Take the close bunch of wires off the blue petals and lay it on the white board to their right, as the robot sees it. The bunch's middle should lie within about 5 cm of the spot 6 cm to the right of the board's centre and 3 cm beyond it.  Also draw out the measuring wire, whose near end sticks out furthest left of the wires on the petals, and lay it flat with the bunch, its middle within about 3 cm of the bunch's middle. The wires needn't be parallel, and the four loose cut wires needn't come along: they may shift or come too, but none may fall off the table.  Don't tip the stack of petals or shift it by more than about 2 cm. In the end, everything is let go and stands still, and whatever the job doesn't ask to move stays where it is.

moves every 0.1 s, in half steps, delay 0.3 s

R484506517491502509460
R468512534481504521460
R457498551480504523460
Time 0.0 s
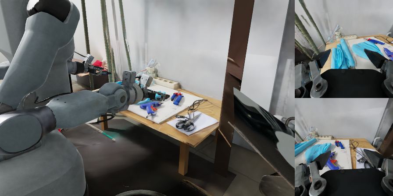C523 R515599495562526574577498437102e416574368 L445595573581526553554502416102e307574483

R457494556480506523460e532554567
R455496557480506523467e679532521
R454498559480504523480
R450512552470502524493e790490563
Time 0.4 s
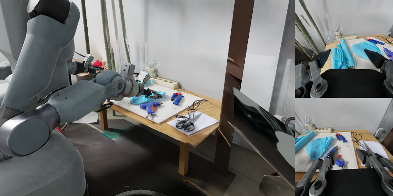C523 R508604501559549564574501432046e425580375 L445595573581526553554502416102e307574483

R444518553465502529500e733500619
R447520550463504528500e671508655
R451518554469500527500e623502646
R472502541480500513500e722386601
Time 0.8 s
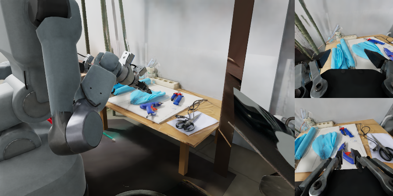C523 R499604511550566556570507429026e459582386 L445595573581526553554502416102e307574483

R482500536480506510500
R492514520469510514500e739220661
R496520522463514519500e642284664
R503514532463516519500e568350647
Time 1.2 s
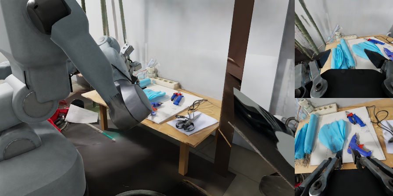C523 R486606523536581546570509429026e493569412 L445595573581526553554502416102e307574483

R496504554472510516500
R473514552475508522500
R469526549478508523500e485474586
R477532548482506518500e483478573
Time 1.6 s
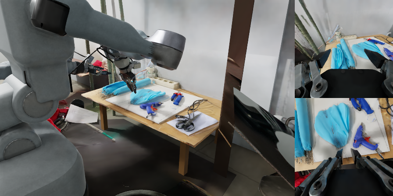C523 R481610529523595522564503423026e515539438 L445595573581526553554502416102e307574483

R482534536485506514500
R489532526489504510500
R490530521493502508500
R489528514495502507500e492490524
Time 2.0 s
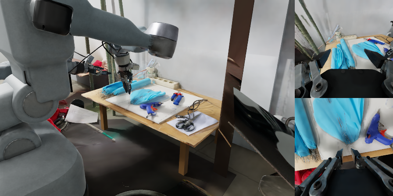C523 R473615538509599508561501421026e512536453 L445595573581526553554502416102e307574483

R492522511496502505500e496486522
R500516509496500502500
R495514507
R494514505496502502500
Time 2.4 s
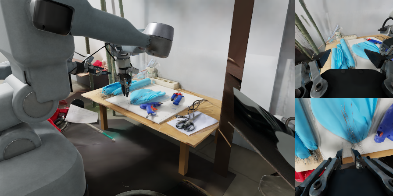C523 R471621541504600504560501420026e509536459 L445595573581526553554502416102e307574483

R492514506496502505500
R494514505
R498512505
R497508504
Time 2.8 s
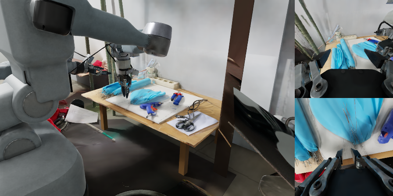C523 R470623543501600502560501420026e508537461 L445595573581526553554502416102e307574483

R498504501
hold
hold
R497508499498496501492
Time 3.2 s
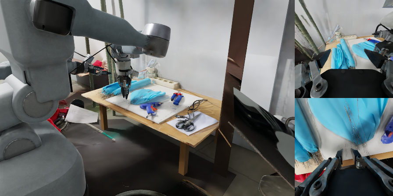C523 R469624544501600502559501420026e507537463 L445595573581526553554502416102e307574483

R494514501498492501492
R496512500500494500494
R497512499
R499514498
R499516498
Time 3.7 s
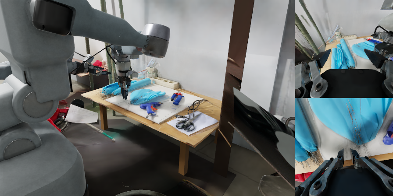C523 R469626544501600501562501422019e507538463 L445595573581526553554502416102e307574483

R502516499
R500516500
R499516498
R499518498
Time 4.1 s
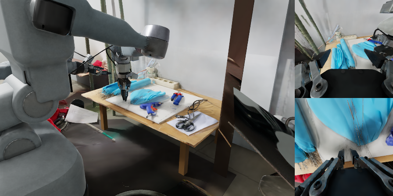C523 R469628544501600501563501422018e506539463 L445595573581526553554502416102e307574483

R500500500
R500500500
R500500500
R500498500
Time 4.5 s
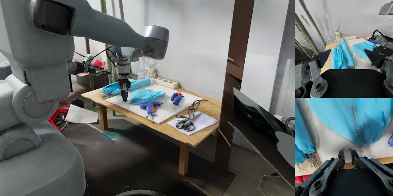C523 R469629544501600502563501422017e506539463 L445595573581526553554502416102e307574483

hold
hold
R502500499502500499483
R502500499500500500483
R499502498500500500492
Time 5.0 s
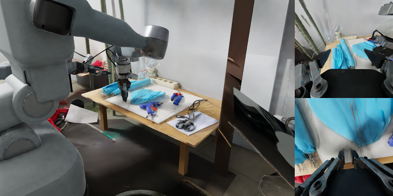C523 R468629544501600501563501422017e506539463 L445595573581526553554502416102e307574483

hold
R500484500
R500466500
R501442502
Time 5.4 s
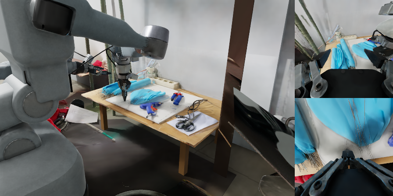C523 R469629544501600502563501422000e506539463 L445595573581526553554502416102e307574483

R502428504
R500454504
R500484504
hold
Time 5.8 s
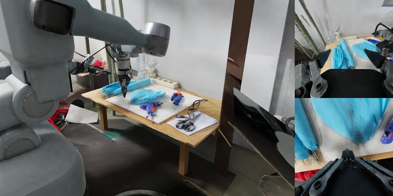C523 R469619544501600501563500422000e507536463 L445595573581526553554502416102e307574483

hold
R528500488500488500500
R556498478500476500500
R550498484500484500500
R545496486500484500500
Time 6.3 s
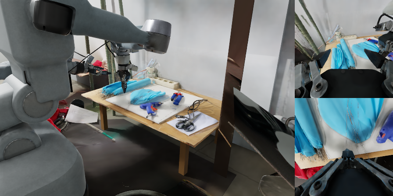C523 R470617543500600502566501425000e509533462 L445595573581526553554502416102e307574483

R554496484500476500500
R562496482500480500500e524454472
R561496483502480499500e523446475
R571494477501474497500
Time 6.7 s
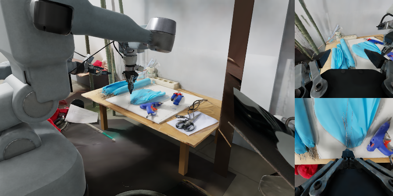C523 R481617539500600501577501437000e513530456 L445595573581526553554502416102e307574483

R562498477499478498500
R560498481499480498500
R580490477499474494500
R594490468497476490500e415286584
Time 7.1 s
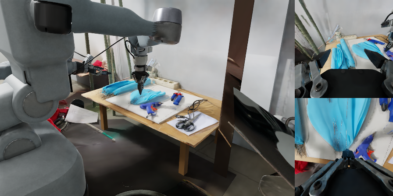C523 R492617535498600502587503450000e514514454 L445595573581526553554502416102e307574483

R612488459497476490500e410346570
R613486463498474492500e435410544
R587490472497480495500
R569496476498480496500
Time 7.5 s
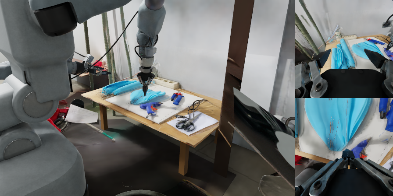C523 R502616532497600503594504467000e507482464 L445595573581526553554502416102e307574483

R568496479499474498500
R562494482499480498500
R551516485502486499500
R537534488502486499500
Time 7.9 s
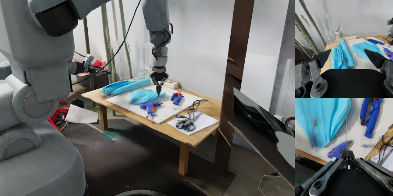C523 R518615527499600501599501486000e501474468 L445595573581526553554502416102e307574483

R533538485498490501500
R522524495500492500500e498518514
R516520501e495512516
R504522500
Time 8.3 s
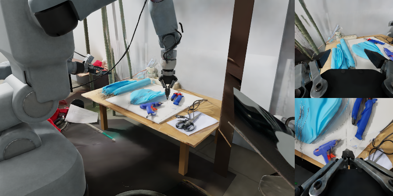C523 R526620523499600501600501496000e503477467 L445595573581526553554502416102e307574483

R500524500
R500520500
R501514502
R502514504
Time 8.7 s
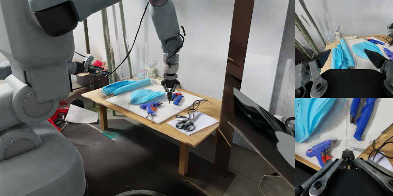C523 R528624523500600502600500497000e503481469 L445595573581526553554502416102e307574483

R502514504
R501514502
R501508502
R501504502
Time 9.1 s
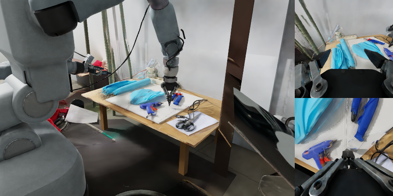C523 R528628523500600502600500497000e504483470 L445595573581526553554502416102e307574483

R504500503
hold
hold
hold
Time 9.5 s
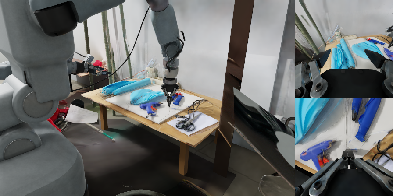C523 R528629523500600502600500497000e504484470 L445595573581526553554502416102e307574483

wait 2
R500500500500500500514
R500500500500500500511
R500500500500500500508
hold
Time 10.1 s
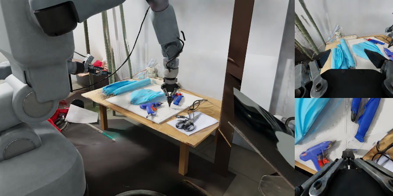C523 R528629524500600502600500497003e504484470 L445595573581526553554502416102e307574483

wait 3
R497462499
R496422500
R471428501500508500515
R441460499501514502515
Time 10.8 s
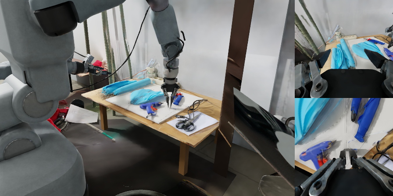C523 R528627523500600501600500498011e503481469 L445595573581526553554502416102e307574483

R423480490499510503510
R425488489498510501500
R422496492500512500500
R419504492499512503500
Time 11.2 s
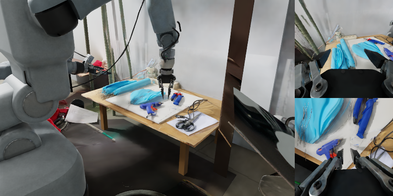C523 R520616523500600502599500489025e500473467 L445595573581526553554502416102e307574483

R446502491498506501500e504498494
R450500494500508500500e510502488
R432502494501514502500
R418504492499512503500
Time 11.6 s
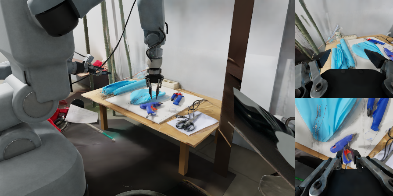C523 R507616522501600502598500482025e498469468 L445595573581526553554502416102e307574483

R448500495e519514484
R450500494500506500500e533524472
R434504493501514502500
R419504494500510504500
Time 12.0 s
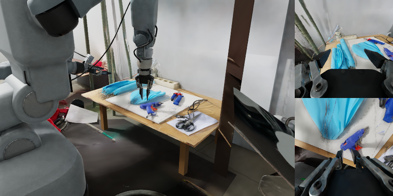C523 R495616521501600502596500473025e498469467 L445595573581526553554502416102e307574483

R444502492498506501500e522528486
R461508493498504501500e536544477
R461516498500506504500
R467514497
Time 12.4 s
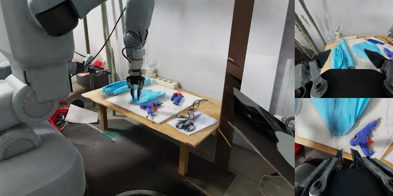C523 R484617520502600502594499465025e501472466 L445595573581526553554502416102e307574483

R476510497500502500500e526542485
R479508497500504500500e535552476
R477510498
R479506499
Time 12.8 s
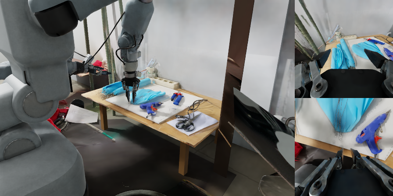C523 R479620520501600501593499462025e505479464 L445595573581526553554502416102e307574483

R483506497500502500500e520540483
R483506497e527552477
R481506498
R489500501
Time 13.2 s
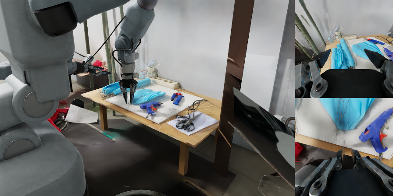C523 R476621519501600502592499460025e509486461 L445595573581526553554502416102e307574483

Re505510493
Re505510493
hold
hold
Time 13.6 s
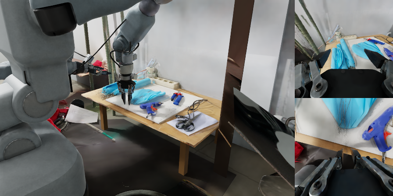C523 R474622519501600502591500459025e512491459 L445595573581526553554502416102e307574483

hold
hold
hold
hold
hold
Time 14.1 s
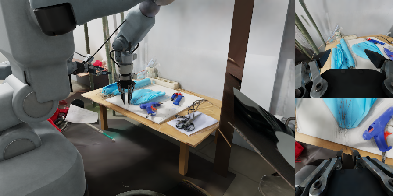C523 R474622519500600502591501460025e512492459 L445595573581526553554502416102e307574483

R499510494500502500492
R496518488500504500492
R496520484498504501495e517540480
R497516486e519546475
R492510493
R495508498
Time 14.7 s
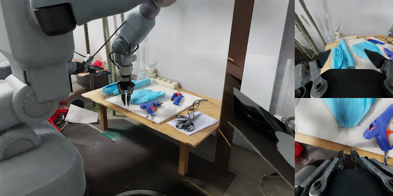C523 R474625517501600502591500458018e513494458 L445595573581526553554502416102e307574483

R500512500
R501516502e508534489
R503514501e508536485
R499508503501502502482
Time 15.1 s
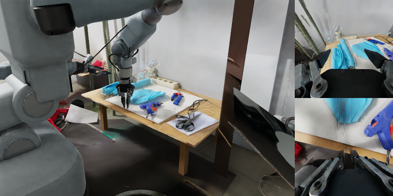C523 R473627516500600501591501458018e515500455 L445595573581526553554502416102e307574483

R502502504502502499482
R504502503502502499491
Re502508495
hold
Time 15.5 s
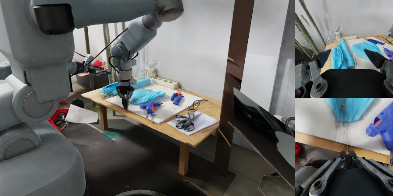C523 R473629516500600502591501458002e516505454 L445595573581526553554502416102e307574483

hold
hold
hold
R500490500504500498499
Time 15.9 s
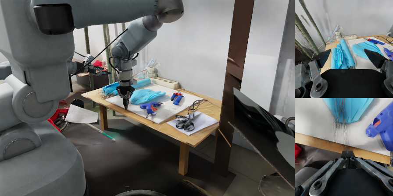C523 R473629516500600502590501457002e517505453 L445595573581526553554502416102e307574483

R500480500507500496499
R501480502512498494499
R499484503520498490499e513516460
R496486497521500492499e515522454
R487488493520500495499
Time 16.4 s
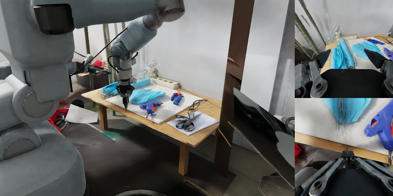C523 R474626517503600508590500457002e518505450 L445595573581526553554502416102e307574483

R492484497519500493499
R492486493516498492499
R495492494507498496499
R494500492
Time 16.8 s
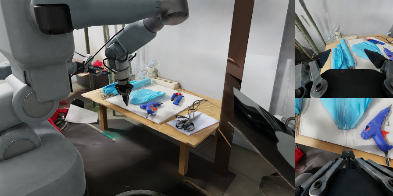C523 R474623518510597523590501457002e519506444 L445595573581526553554502416102e307574483

hold
hold
hold
R529484496498496501499
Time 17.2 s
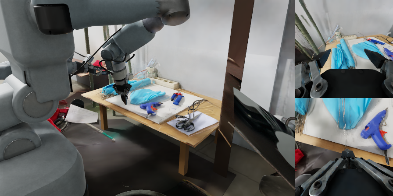C523 R473622517512596526591501458002e520505440 L445595573581526553554502416102e307574483

R557468493496488502499
R578466499496488500499
R578476499493488499499
R568484497496490500499
R571490498496490500499
R573498494491488500499
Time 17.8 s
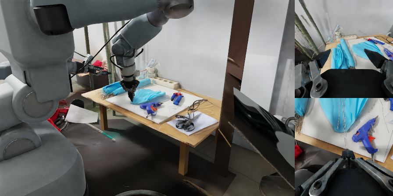C523 R485616515507597523595501468002e521500432 L445595573581526553554502416102e307574483

R572498497493490499499
R574498496494490501499e493460504
R575500493494488501499e486438521
R580498493494488496499
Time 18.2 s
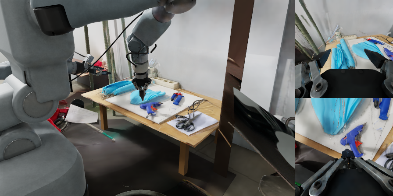C523 R498615514505598519597500477002e521495428 L445595573581526553554502416102e307574483

R577498492492488497499
R577500492491488500499e473434557
R578496494492490497499e474446554
R571514493489492496499
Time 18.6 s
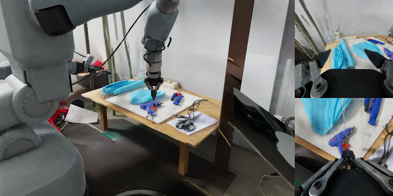C523 R510616513501599515599501487002e518486432 L445595573581526553554502416102e307574483

R554530495490494498499
R540534495491494500499
R529526496494496501499e482494554
R518522500e479488556
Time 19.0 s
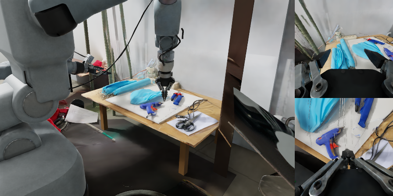C523 R523618512500600508600500495002e514479442 L445595573581526553554502416102e307574483

R513520498495500498499
R507520496
R503518501
R500516500497500499499e478490545
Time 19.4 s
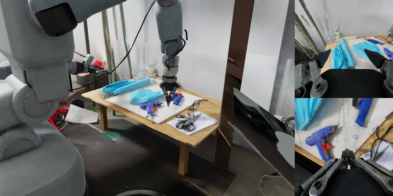C523 R526623512499600505600501496002e512480451 L445595573581526553554502416102e307574483

R500516500e472486555
R506512499
R509512495497500499499
R503508501
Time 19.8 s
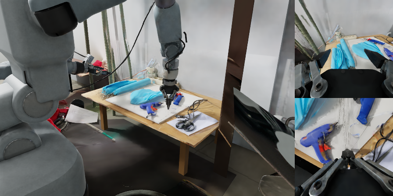C523 R525627512499600503600501497002e510481456 L445595573581526553554502416102e307574483

Re492498515
Re493496513
hold
hold
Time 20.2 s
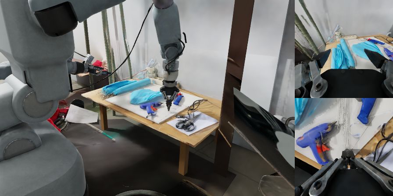C523 R526629512499600502600501496002e508481460 L445595573581526553554502416102e307574483

hold
hold
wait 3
R500500500500500500514
R500500500500500500508
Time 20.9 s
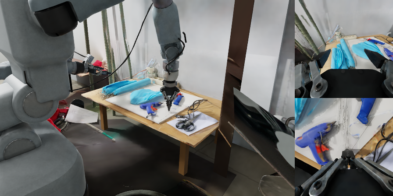C523 R526628512499600502600501497002e508480461 L445595573581526553554502416102e307574483

R500500500500500500505
hold
hold
hold
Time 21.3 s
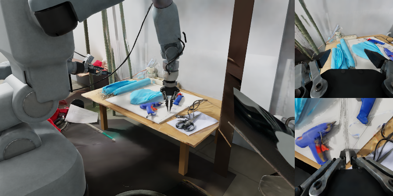C523 R526628512499600502600501497010e507479460 L445595573581526553554502416102e307574483

R499464498
R499430498502502499500
R491420496514506497540
R479432486522510495540
R465456475525512496540e492440428
R462472474528512497530e496458430
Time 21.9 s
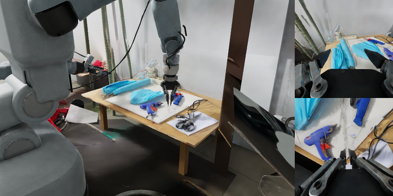C523 R527617512502600507600499494021e506472455 L445595573581526553554502416102e307574483

R463480467528512497518
R465480471528512497508
R462478474528512497500
R462478474529512496500
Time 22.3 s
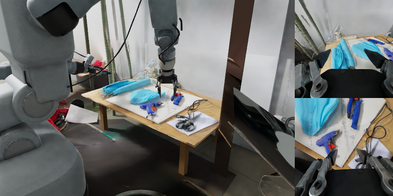C523 R523609509508596528599497484068e506463439 L445595573581526553554502416102e307574483

R462478474529512496500
R462480474528512497500
R464482478526512498500e508524424
R467484479522510500500e508528431
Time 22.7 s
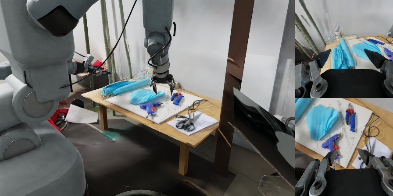C523 R518603505515586548597497474070e508462422 L445595573581526553554502416102e307574483

R478492487512506501500
R488500495
R496500500
R496500500
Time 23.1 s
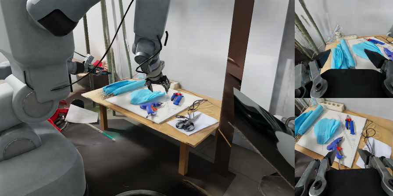C523 R513600501521578559594500467070e509466410 L445595573581526553554502416102e307574483

R496500500
R496500500
hold
hold
hold
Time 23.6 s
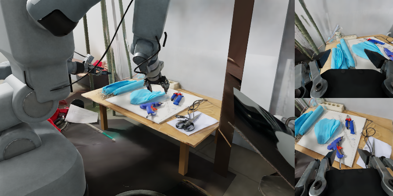C523 R513600501521578559594500467070e509466409 L445595573581526553554502416102e307574483

hold
hold
hold
hold
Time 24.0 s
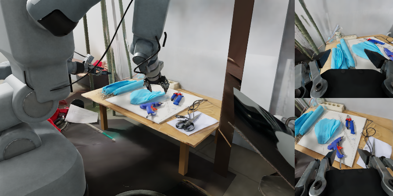C523 R513600501521578559594500467070e509466409 L445595573581526553554502416102e307574483

hold
hold
hold
hold
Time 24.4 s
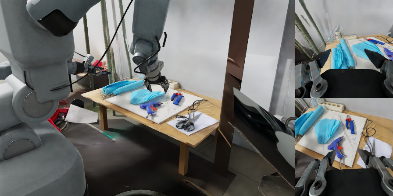C523 R513600501521578559594500467070e509466409 L445595573581526553554502416102e307574483

hold
hold
hold
hold
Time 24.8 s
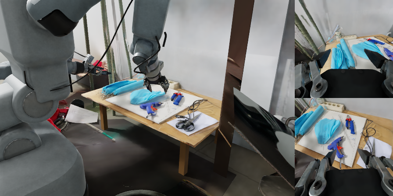C523 R513600501521578559594500467070e509466409 L445595573581526553554502416102e307574483

done
